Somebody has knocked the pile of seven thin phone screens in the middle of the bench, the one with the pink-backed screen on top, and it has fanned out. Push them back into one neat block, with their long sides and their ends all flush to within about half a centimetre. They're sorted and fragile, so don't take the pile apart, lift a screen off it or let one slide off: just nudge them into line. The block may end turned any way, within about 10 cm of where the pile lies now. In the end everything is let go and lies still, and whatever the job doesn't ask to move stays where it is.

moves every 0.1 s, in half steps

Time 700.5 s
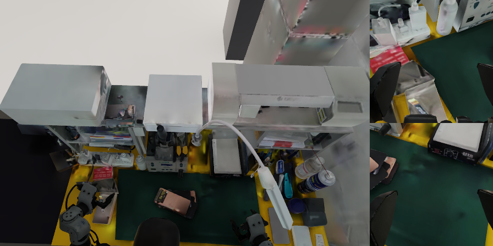C561 R557729274471559575594502535082e555725210 L423733298538559571589497455082e415731237

R484508502499490496500 L517508504496510503500
R468516504499482492500 L534514510492518503500
R431536509499460480500 L577530518485542508500
R405552515500444472500 L608544524480560513500
R385562515499432466500e504484487 L628556521474572516500
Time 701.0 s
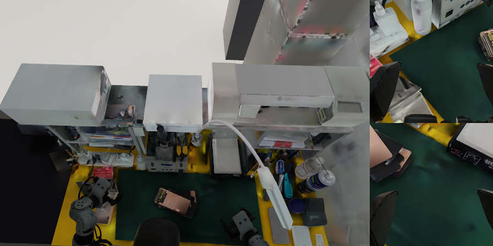C561 R546736276461563567583493555082e554726211 L437738301551567554575496434082e415729244

R379564516499428466500e523474503 L631562515470574516500e496464577
R373564515500426468500 L630564503470574516500e505462582
R373564515500426472500 L630566491468574516500
R377566512500428468500 L630568479468574514500
R378568506498430468500 L623568471468572518500
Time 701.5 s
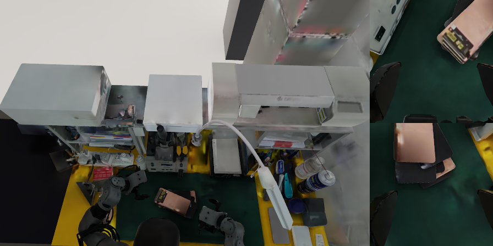C561 R520748281449575543538475589082e561722221 L466749302560580507530486406082e419723263

R393568500494438471500 L608564465470566516500
R408568494490446473500 L591556470476558517500
R438556490491464479500 L560540480483540512500
R460542489492476485500 L539524491491528509500
R485522490495490493500 L514508502499512504500e512484517
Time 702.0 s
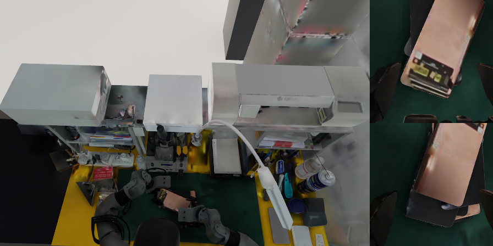C561 R504758281451584523504475597082e560723242 L481760295550583474499471404082e431722275

R494508499 L509496507504506501500e504484512
L505492505
R498496502 L509490507
R498494502 L507486507
R496494503 L507486509
R496494503 L507486509
R497494504 L507486509
R497494504 L507486509
R497494504 L507486509
R497494504 L507486509
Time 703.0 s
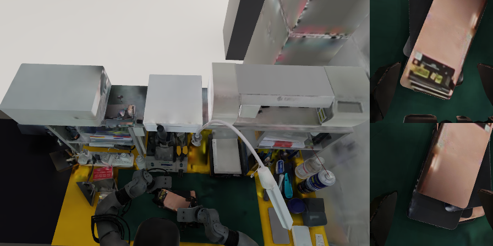C561 R504760280451585522503477597082e560723243 L482760295548583474498471404082e431721275

R497492504 L507486509
R497494504 L505490507
R496494503 L503492506
R496494503 L503494504
R498494502 L503496504
R496494503 L503496504
R496494503 L503496504
R498494502 L503496504
R498494502 L503496504
R499494504 L503496504
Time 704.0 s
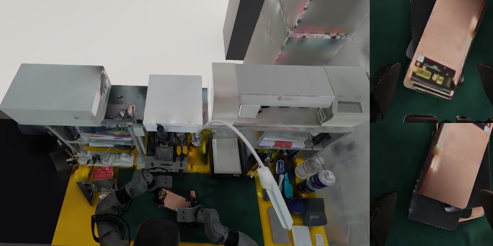C561 R504760280451584522503476597082e560723243 L482759296549584475497473404082e431721276

R498494502 L501496504
R498494502 L500498502
R498494502
R499494504
R499496504
R499500504508500499500 L500506500496500499500
R497506504512500500500 L500510500492500499500
R495518505518500500500 L500522498482500500500
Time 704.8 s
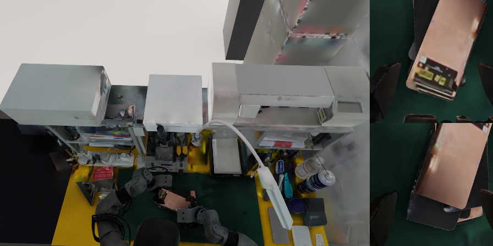C561 R504760281451584526503473596082e560723242 L482760297550582473497471404082e432721276

R491524505524498501500 L497532496476502501500
R491530509528500498500 L496538497472502504500
R489530510530500500500 L494540497472502504500e524494515
R491524511524500499500 L494534497478502503500e520490513
R491518511518498500500 L495528495482502502500
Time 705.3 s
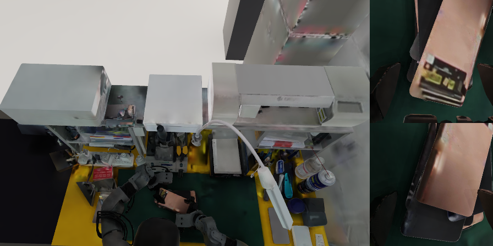C561 R503767282453578540504456590082e559725237 L482766297549577459497455411082e436720278

R494508515512498500500 L496518488490502501500
R496502515506498501500 L498508484
R504500518 L496502484
R513496520 L498504486
R521496521 L499504490e494488503
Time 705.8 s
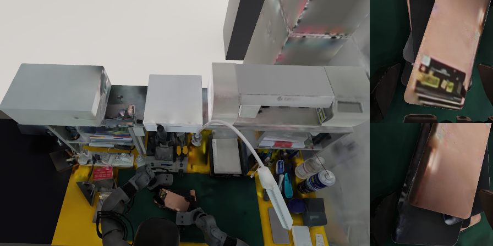C561 R504768286452577542503453588082e559725237 L482767295549576457496453412082e436720278

R525496523 L499504492e494488503
R523496521 L499504490
R523496521 L501504490
R525496523 L499502492
R525496523 L499502492
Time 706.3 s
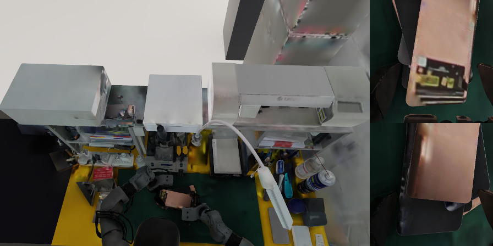C561 R509768290452577542503453588082e561723237 L483767294549576457496453412082e436719279

R517496518e500500498 L499504490
R508496515e498504498 L496504488
R504494512 L497504490
R503494508 L497504490e496492501
R503494508 L497504494e496492503
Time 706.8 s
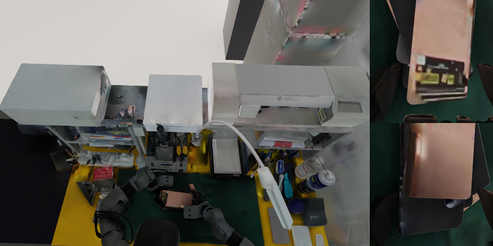C561 R511768291452577542503454589082e561723237 L483767293549576457496453412082e435719279

R503494506 L497504494
R503494506 L497504494
R501494506 L497502496
R501494506 L497502496
R501496506 L497502496
R501496506 L497502496
R501496506 L497502496
R501494506 L497502496
R501494506 L497502496
R501494506 L497502496
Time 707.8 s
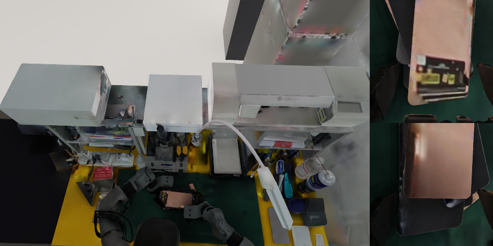C561 R511768291452577542503454589082e561723237 L483767293549576457496453412082e435718279

R501496506 L497502496
R501496506
R501494506
R501494504
R499492496506502499500 L498498512
R500488486510502499500 L499494524496500501500
R500474488482500502500 L499482526524498499500
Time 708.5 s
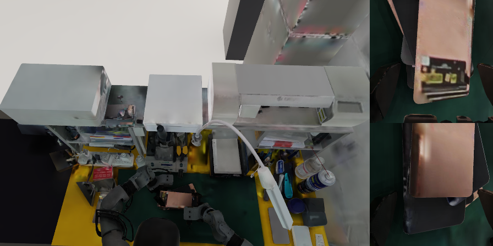C561 R511767290453577543503453588082e561722237 L483767295549576457496452412082e435717279

R501462494454498506500 L496472519554498497500
R500458498427500510500 L497462508578500492500
R505466493415502511500 L510456499585504487500
R503482506433504509500 L517468494563502488500
R501494520455504508500 L523476491539502491500
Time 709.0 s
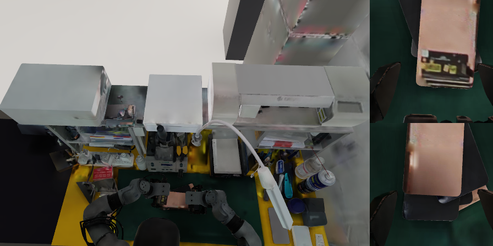C561 R511760292448585506504495600082e559719251 L482761295552585495496497400082e423716272

R495502541474502505500 L530488482521500493500
R492502560482502504500 L527496474513500494500
R492502560484502502500 L527500472512500496500
R497502551484502500500 L523500479512498496500
R502508530476500499500 L517508490522498499500
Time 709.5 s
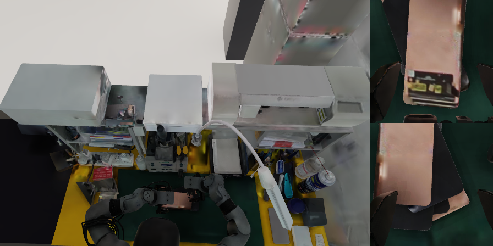C561 R509760302446584494504510599082e550718263 L487761290554584504495508400082e424720271

R500512516469500498500 L512514496532498500500
R501520506461500497500 L508522503545498504500
R503524504457500494500e436474553 L506530503553498505500
R504522503463500495500e432474549 L504526503547498504500
R506518501467500496500 L503522504539498503500
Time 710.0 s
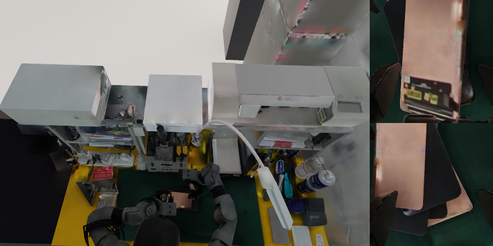C561 R508765304448581471504536593082e539715272 L489766290552580530496537407082e424725268

R505512495480500499500 L503510508524498501500
R508502497492502499500 L501506510512500500500
R513498490 L497502508
R506494485 L495502505
R506494481 L490500503
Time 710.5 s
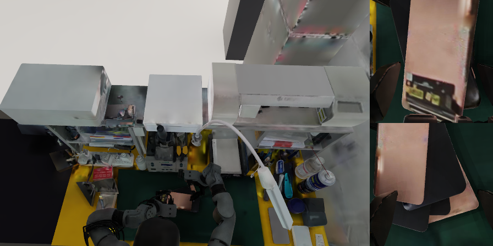C561 R510767301449579466505542591082e538713273 L488767291551578536496543410082e424726267

R501492480 L490500501
R501492480 L490500499
R501492480e527482492 L492498499
R502492482e525480493 L490498501
R503494479 L492498501
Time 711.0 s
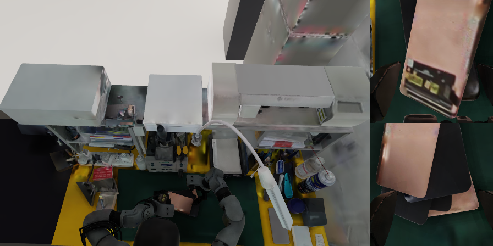C561 R512766296449579466505542591082e546711270 L485767291551579535496543410082e421724265

R501494478 L490498501
R503494479 L492498501
R502494482 L495498505
R496492486 L501498508
R495492493 L501498508
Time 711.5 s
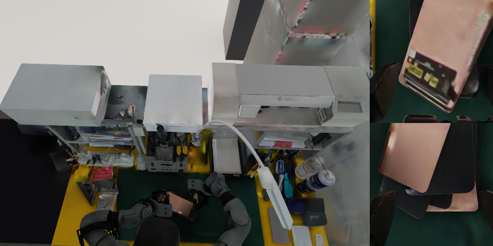C561 R514767291450579466504542591082e550710267 L484768291551578535496543410082e419723264

R496492499 L499498506
R496494503e497490506 L501496506
R497494504e497490506 L501496506
R497494504 L501496506
R497494506 L501496506
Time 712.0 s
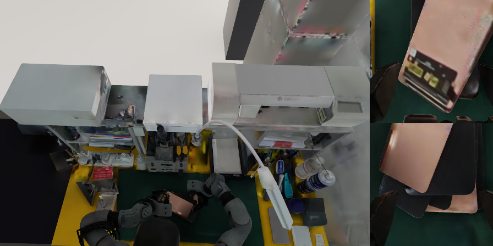C561 R513767290449579465504542590082e550710267 L484768291551579535496543410082e419723264

R497492508 L501496506
R497492508 L501498504
R497492508
R495490509
R497490508
R497492508
R497492508
R496488515498502502500 L499498494496498501500
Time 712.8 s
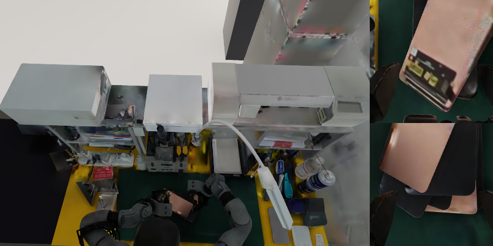C561 R513767290449579465504543590082e551709267 L484767292552578536496544410082e419723265

R497484521 L499496490494498501500
R499472520519502504500 L499486490472500500500
R502464516541502503500 L501476490451502498500
R499458508561500506500 L499470496435502497500
R487460506571498507500 L496470497429500497500
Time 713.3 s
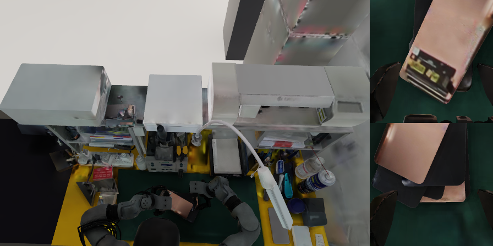C561 R516763292450585484506521597082e557705262 L483763292552584515496520402082e421720268

R473468475560498508500 L514480502441500496500
R455476448543496508500 L533488508457500494500
R448484426529496506500 L546498510467500496500
R449488420525498505500 L544504512474500499500
R465496448533500502500 L531510506470500502500
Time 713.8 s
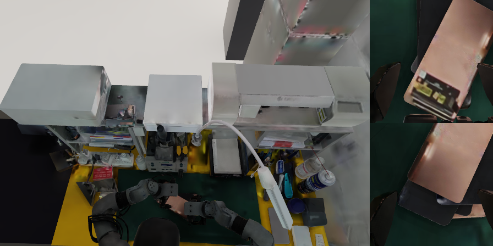C561 R509761279447584508504493600082e564701250 L491761294554584491495492400082e430718276

R479506477540500499500 L514514500466498504500
R490520499550500493500 L506520499463500507500
R495528505555502491500 L508522497463502509500
R497526504547502492500 L504520497469502508500
R499520506539502493500 L500516500477502507500
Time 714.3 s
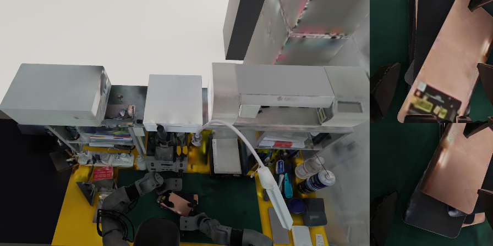C561 R506766278451579537505460592082e565706247 L493766294550581470497468405082e437718280

R502510512522500495500 L499506496486502504500
R500504516508498497500 L503500492
R507500521 L497496490
R509500525e502500498 L493494493
R514498526e501498496 L489496493
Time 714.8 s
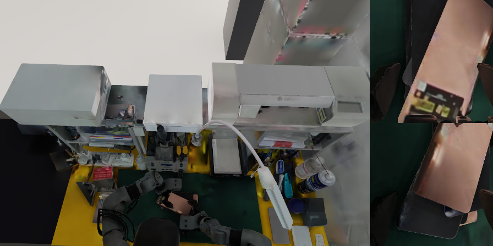C561 R507767281452578540503456590082e565708247 L491767293548581468497465407082e438718280

R514496528 L489494495
R512494529 L491494495
R512496529 L491492495
R514496528 L493494493
R516496528 L491494493
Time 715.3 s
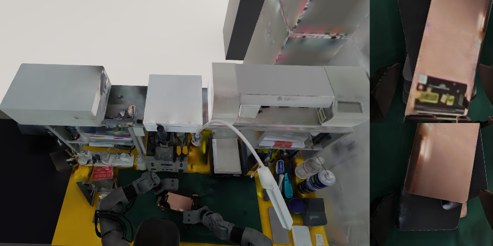C561 R510767286452578540503455589082e565707247 L488767293548582468497465406082e435718279

R516496528 L493492495
R514496528 L491492495
R510496527 L497492494
R505496524 L501492494
R500496516 L505492493
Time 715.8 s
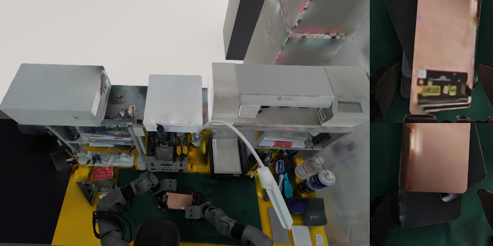C561 R512767291452578540503456590082e565706248 L486767292548582467497465407082e433718278

R500494512 L505494495
R499494508 L506494497
R499494508 L506494497
R499494508 L506494497
R499494508 L506494497
R499494506 L506494497
R499492508 L506492497
R499494506 L504494497
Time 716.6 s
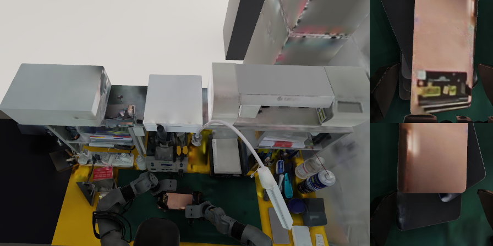C561 R512767291452578540503455590082e565706248 L486767292548581467497464407082e433718278

R499494506 L504494499
R501496504 L502496500
R501496504 L502496500
R501496504 L502496500
R501496504 L502496500
R501496504 L502496500
R501496504 L502496500
R501496504 L502496502
R501496504
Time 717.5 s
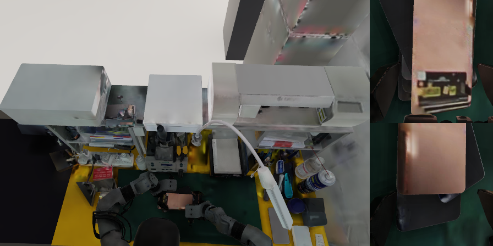C561 R512767291452578540503455589082e565706248 L487766291548581466496463407082e433718278

R501496504
R501498504
hold
hold
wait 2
R499498492494502499500 L501498504
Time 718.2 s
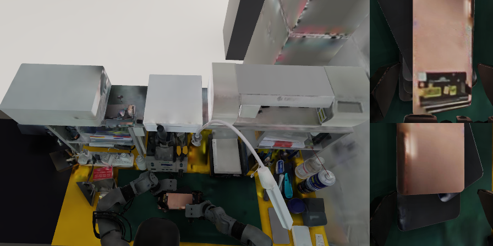C561 R512766292452578541503455589082e565706248 L487766292549581466496464407082e433717278

R498496486490502499500 L499496510502498500500
R500484484466500503500 L499486508518498498500
R502476486446500505500 L497478504534498496500
R503468494435500509500 L496472499550500493500
R501470492429500511500 L499474494556500493500
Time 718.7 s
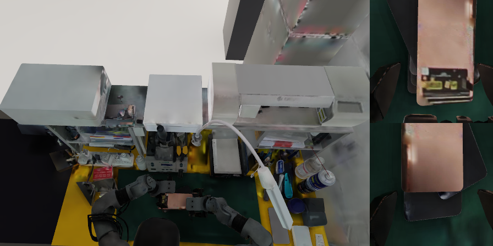C561 R513761290450585516503483599082e563703253 L486763293551585484497483401082e428717276

R490482519443502512500 L495482480547502490500
R478492547459502513500 L492490469535502487500
R471500566473504510500 L487494463527502488500
R474502574481504507500 L493494461525502489500
R484510547480504501500e448526545 L497504476530502496500
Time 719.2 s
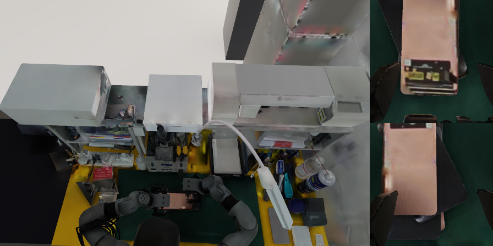C561 R505760301443582494503510599082e554707265 L483761287557582504497507400082e419719267

R497520521477502495500e456522532 L503514490534500501500
R503520506479502491500 L503522506535500505500
R502520502481502490500 L499532504529498508500
R503512494489500491500 L497524508517498508500
R504506487495500495500 L497516510507500505500
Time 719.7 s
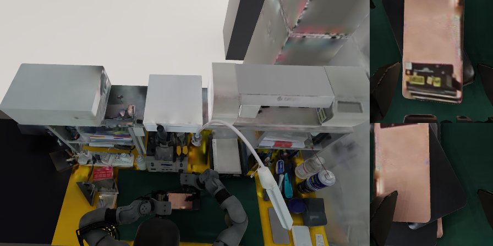C561 R505763301446582483504522597082e548710269 L485764288555581521497527404082e419721265

R510500481 L495508511
R513500478 L497506510
R515500476 L499506506
R513498478 L501506506
R511498478 L501506504
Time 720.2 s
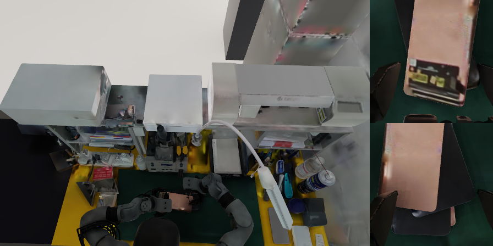C561 R509764297447583484504522597082e552709266 L485765290554581521497527404082e420721266

R511498478 L501504506
R513496478 L501504504
R513496480 L501504504
R513496480 L501506504
R512498480 L501506506
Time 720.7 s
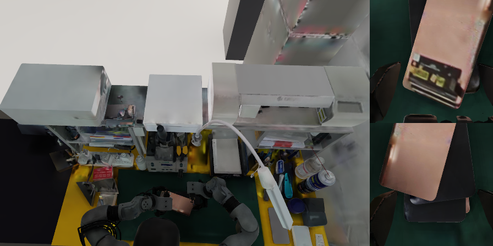C561 R513764293448583483505522597082e556708262 L485765292554581521497527404082e420721267

R506498483 L501504510
R500496486 L500504514
R497496492 L497504510
R497498496 L499504504
L498504498
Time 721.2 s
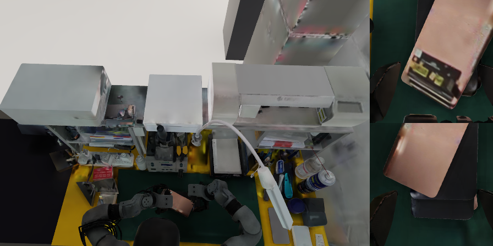C561 R513763291447583483504522598082e558707261 L485765294554581521497527404082e421721268

L498504498
L498504498
L498504498
L498504498
L498504498
L498504498
L498504498
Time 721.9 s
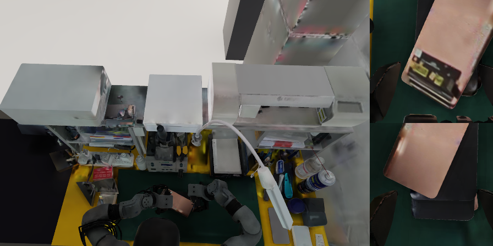C561 R513763291447583483504522597082e558708261 L485765294554582521497527404082e421721268

L498504498
hold
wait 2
R501500504506500499500 L497500492496500501500
R501498510512500500500 L498498488492500501500
R501492510518500502500 L498488486482500498500
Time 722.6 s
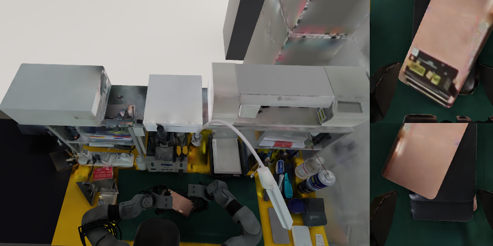C561 R513763291446583486505519598082e558707260 L485765293553582519496525403082e421721268

R503486510523500503500 L498480488471500496500
R503482508525500503500 L499472494465500495500
R503480506523498505500 L498474498463500495500
R491486493521498503500 L499482506467498496500
R481492482518498502500 L502490514475496497500
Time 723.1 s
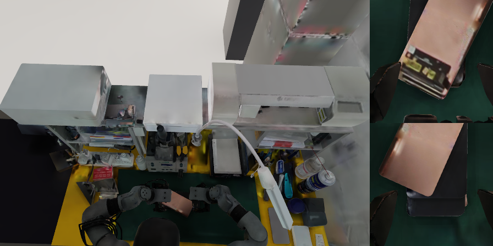C561 R513761291444583499505505600082e561706255 L484762292555584500496503400082e422718270

R465496462516498500500 L505494524481494496500
R457498451514500498500 L508494529484492498500
R455498451516500498500 L508496527484492498500
R462500459516500498500 L505498524484492498500
R475508477526500497500 L502502512480492499500
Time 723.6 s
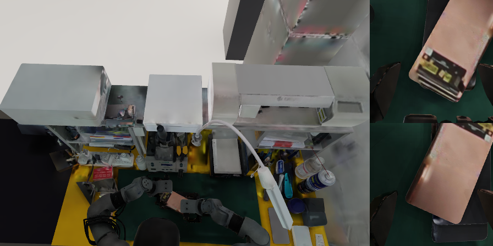C561 R504760283445583509505493600082e563706252 L485762298555583494502491400082e426718274

R485514490536500495500 L507502505476492499500
R490526501548498494500 L508508499470494500500
R492532503556498493500e499542474 L506514497466492501500
R493530507549498491500e497542478 L503518496464494501500
R495522511543498492500 L505516495466494501500
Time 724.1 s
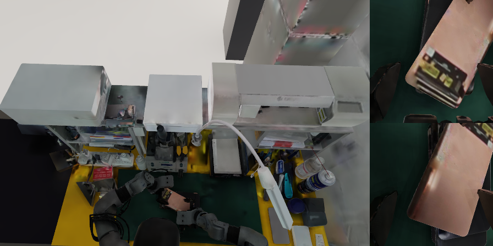C561 R502766283448578536505461592082e563712249 L486765297555580478507469405082e431718277

R499510524527498494500 L504512497472496500500
R501508524514498496500 L502508498476496499500
R503504526 L502502498484500498500
R505502522 L504498497490502497500
R509502519 L504496499494504497500
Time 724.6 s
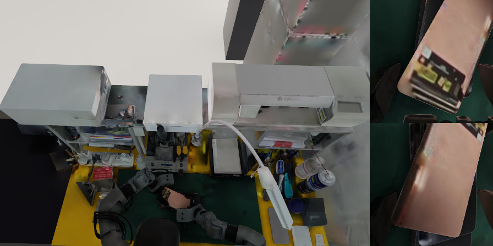C561 R503767289450575542504453588082e562714249 L486768295555576466508455411082e434719278

R511500519 L504494499494504497500
R512500515 L502494498494504499500
R512498513 L502494498496506499500
R511500509492498503500 L503494496498506498500
R511504507487496506500 L504494497500506498500
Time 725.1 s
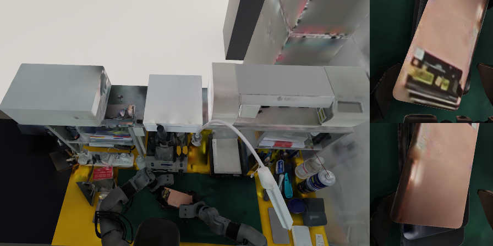C561 R506768292449576540504455589082e562712250 L485768294554575462505452413082e435719279

R513506506477496507500 L503494496
R513508504471496506500 L503494494
R511510505465498507500 L503494492502504500500
R508514503460498505500 L501496490
R506516501456498506500 L503498492508502497500
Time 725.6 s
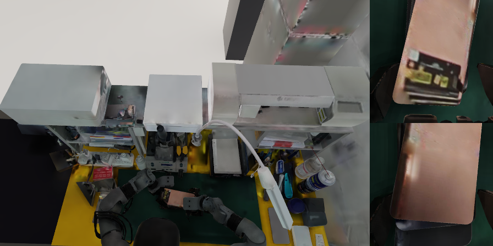C561 R508770293445581520504479598082e561712253 L485768293553576462502454411082e434719278

R508516501454496504500 L503500492516502496500
R508514501462498503500 L505500493523502493500
R508512501472498502500 L505502493529500492500
R508508499484498500500 L505504493533502492500e470522470
R506504497494498499500 L507506495537502493500e471522467
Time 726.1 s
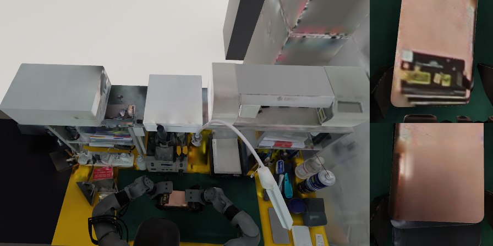C561 R509772293443582501503501600082e558713258 L485770291556580477500472404082e428722273

R504502497 L506508499542504494500
L504510499544502496500
L504508501536502497500
L504504501528502496500
L504500501516502498500
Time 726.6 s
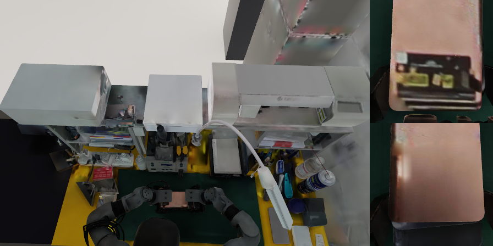C561 R509772293443582501502501600082e558713258 L485773291557582497499497400082e424725268

L504498501508502497500
L504496499
hold
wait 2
R501502496 L500500502500500502500
R503502492498500498500 L501500506501500504500
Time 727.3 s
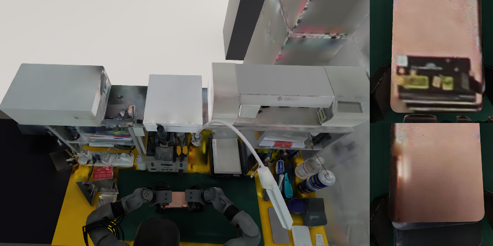C561 R509772293443582501502501600082e558713258 L485773291557582498498499400082e423725267

R503504492 L501502506501498506500
R501506494500502498500 L503502506501500506500
R499504496500502498487 L503502504501500504488
R498502498500500498487 L503500504500500502488
R498500498500500500492 L501500504500500502492
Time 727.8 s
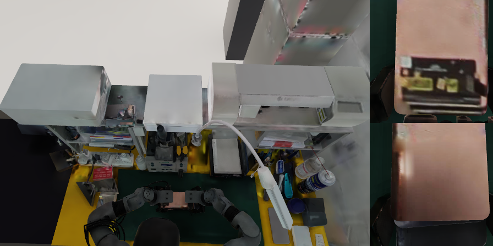C561 R509773292444583501503501600076e558713257 L486773291555584498498499400075e424725268

R498500498500500500494 L502500502500500502495
R498500500500500500494 L502500502500500502495
R498500498500500500494 L502498502500500500495
R498500498500500500514 L502498502500500500514
R498500498500500500506 L502498502500500500507
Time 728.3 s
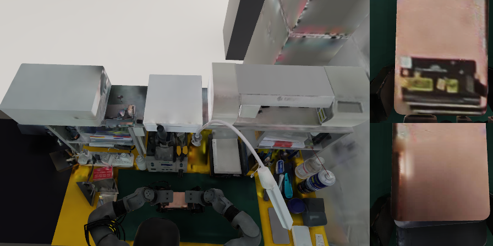C561 R509773292445583501503501600079e558713257 L486773292554584498498499400078e425725268

R498500500500498502505 L502498502500500500506
hold
hold
hold
R508500499500500498500 L492500501
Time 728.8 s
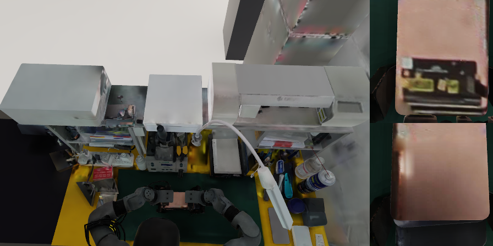C561 R510773292445583501502501600081e558713257 L486773292554584499498499400081e424724268

R518500500 L484500500500500502500
R538498499499500492500 L468498500501500506500
R552498499499500490500 L457498498499500508500
R563498500500500486500 L451498498499500510500
R562498498500500486500 L451498498499502510500
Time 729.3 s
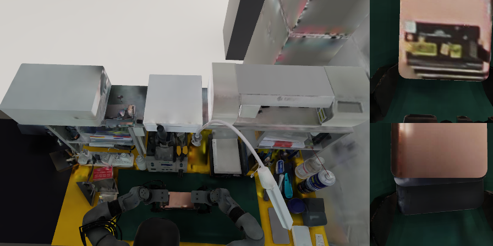C561 R519772292451587500503501600081e560710255 L478773292549587499499499400081e421721267

R550500497500500486500 L461498497499502510500
R538500499500500488500 L469500498500502512500
R520502499499500490489 L485502496500500514489
R512500500501500490489 L490502499500500516489
R504500501501500490468 L494504499500500518467
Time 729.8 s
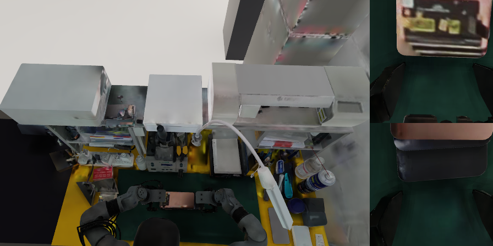C561 R525773291458591500502502600066e562708254 L473772292541591498498499400066e420719268

R498500500501500490473 L496504501501500520473
R501500504501502490460 L496504499501500520460
R498500502501500492472 L496504499501500520472
R499500504501500494474 L496506499500498516473
R496500503501500496487 L498504500500498512486
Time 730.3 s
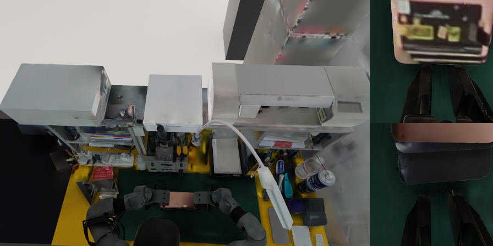C561 R525773291463593499502502600012e561707255 L474773292530595498498499400012e425719272

R494500503502500498494 L500504500501498506494
R492500503 L503502504
R489500506 L508502503
R485498506 L514500502
R482498504 L519500504
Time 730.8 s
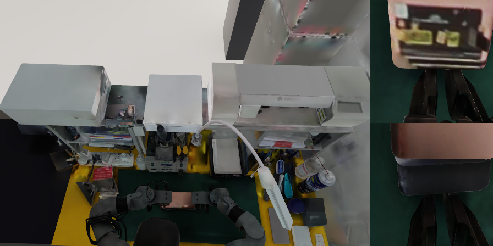C561 R523773291464593499502502600009e560708256 L476773292528596498498498400009e427720274

R482498502 L521500503
R480498503 L520500501
R480498503 L518500502
R482498502 L516500502
R484498502e494512503 L514498502
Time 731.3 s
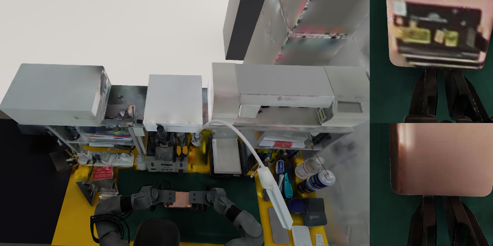C561 R520773291465594500503501600009e559709258 L479773292527596498499499400009e431721275

R488498502e496512501 L510498501
R488498502 L508498501
R488498502 L508498501
R488498502 L508498501
R488498502 L508498501
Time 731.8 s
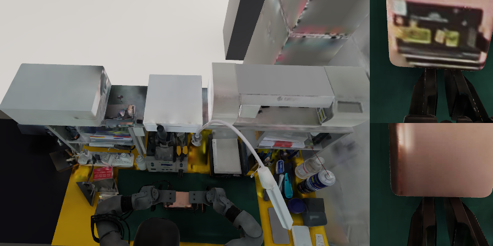C561 R520773291465594500503501600009e559710257 L479774292526596498500498400009e431721275

R488498500 L510498501
R488498500 L510498501
R488498500 L508498501
R488498502 L508498501
R488498502 L510498499
R488498500 L510496501
R490498499 L508498501
R490498499 L510498499
R488498500 L510498501
R490498499 L510498501
R500498500500500502500 L500498500
R510498499 L492498499500500498500
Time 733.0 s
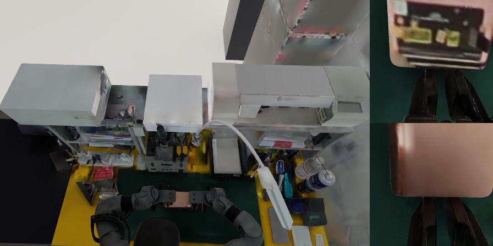C561 R520773291465594500503501600009e559710257 L479773292527596499499499400009e430721275

R514498498500506502520 L488496502499508496520
R516496500500514502520 L484498502499514494520
R516496498500526502540 L484498504499526490540
R516496496500532502531 L487498510503534490532
R514496496500534502534 L491498511500536488535
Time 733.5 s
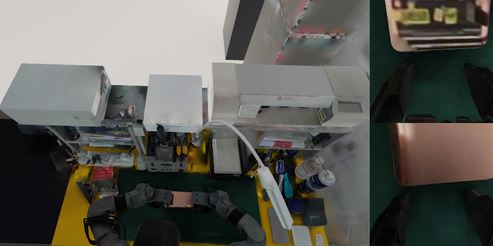C561 R523773290463593504516502599059e561709254 L475773293532595494485499401059e426718274

R512496496502534502519 L493500509500536486520
R510496499502528502518 L495500509498530488518
R510496499502524502510 L495500509499524490510
R496496503502516502505 L508502503499514494505
R482498504500508500500 L521500503502506498500
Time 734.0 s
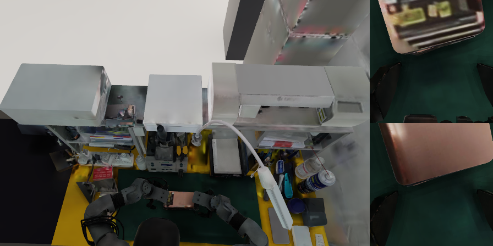C561 R523773289463592511532501595081e562710252 L476773294537592486468499405081e424716273

R471500506 L530500500
R471500506 L532502500
R484502504 L518502498
R497502506 L505500495
R505500509 L495498493
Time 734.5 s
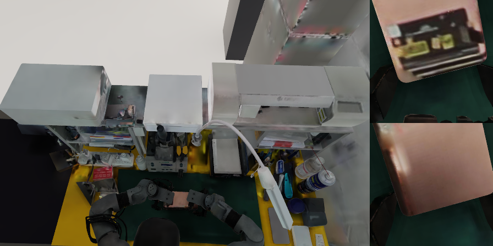C561 R518773290463592511533502595081e560712255 L481773293537592486467499405081e427718275

R508500511 L494500489
R505500509 L494502487
R505500509 L496502488
R505500507 L497502490
R505500507 L497502492
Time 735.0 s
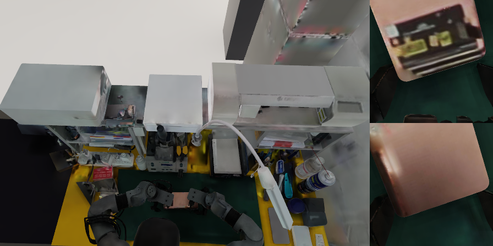C561 R518773292463592511533502594081e560712255 L480773291537592488467501405081e426718274

R506500499 L496502501
R507500495 L493502507
R515498490503498504500 L485500508495498495500
R521496491505498509500 L481496509497498490500
R527492494506496517500 L475492507494494483500
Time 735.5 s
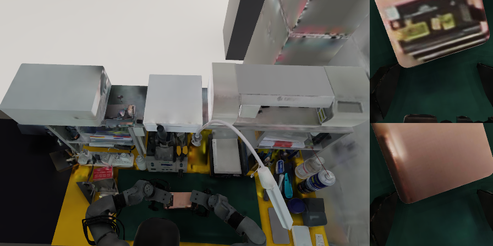C561 R521773290460591512532502595081e562711252 L477773292539591487469499405081e424717272

R528488498509492521500 L476488505493492475500
R531480506509486525500 L474480503492486471500
R532474510512482529500e512498468 L476472505494482467500
R536464513512476533500e507506477 L478462503495476462500
R540458515513472535500 L478456505495472460500
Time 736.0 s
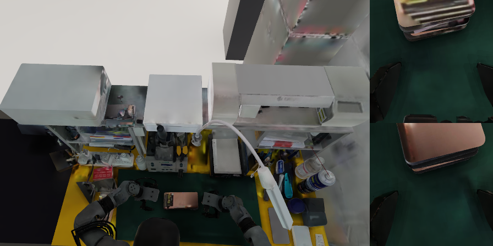C561 R527769289440580509520504598081e565710245 L470770292558580487481498402081e416716265

R539452519513470535500 L480452505497470460500
R538456513508472533500 L485450506499472462500e469488452
R532464510506480527500 L487458506502476469500e477492461
R527470508505486520500 L493462509503482475500
R519482506501494510500 L497472510504490485500
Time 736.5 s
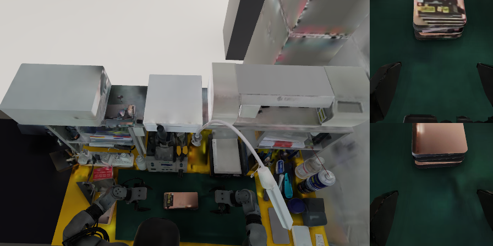C561 R533762291424565500501502600081e562714248 L467763292575566497498499400081e410713256

R511488507 L499484506503496492500
R507492505 L498494502
R505494505 L496498501
R503494506 L496498501
R503494506 L496498501
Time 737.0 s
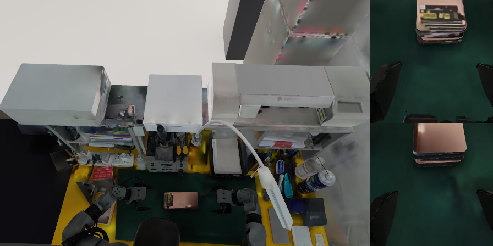C561 R533762291424565499500502600081e562715249 L467762293577564498498500400081e410713256

R503494506 L496498501
R503494506 L496498501
R503494506 L496498501
R503494506 L496498501
R503494506
R503494504
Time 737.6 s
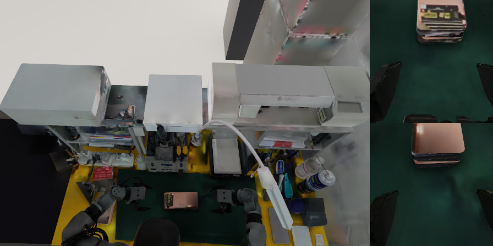C561 R533762291424564499501502600081e562715249 L467761293577564499499500400081e410713255

R502496502
hold
hold
hold
hold
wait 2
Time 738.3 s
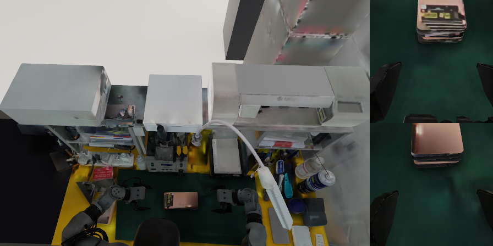C561 R534761292424564500501501600081e562715249 L467761293577564499499500400081e410713255

hold
hold
hold
hold
hold
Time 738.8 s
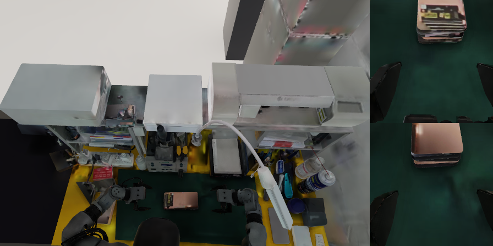C561 R534761292424564500501502600081e562715249 L467761293577564499499500400081e410713255

hold
hold
hold
hold
hold
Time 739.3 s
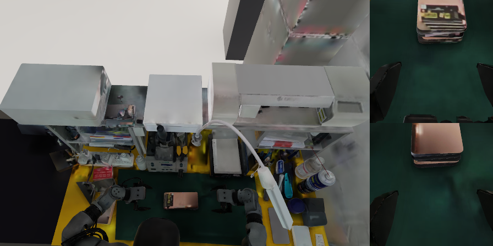C561 R534761292424564500501502600081e562715249 L467761293577564499499500400081e410713255

done
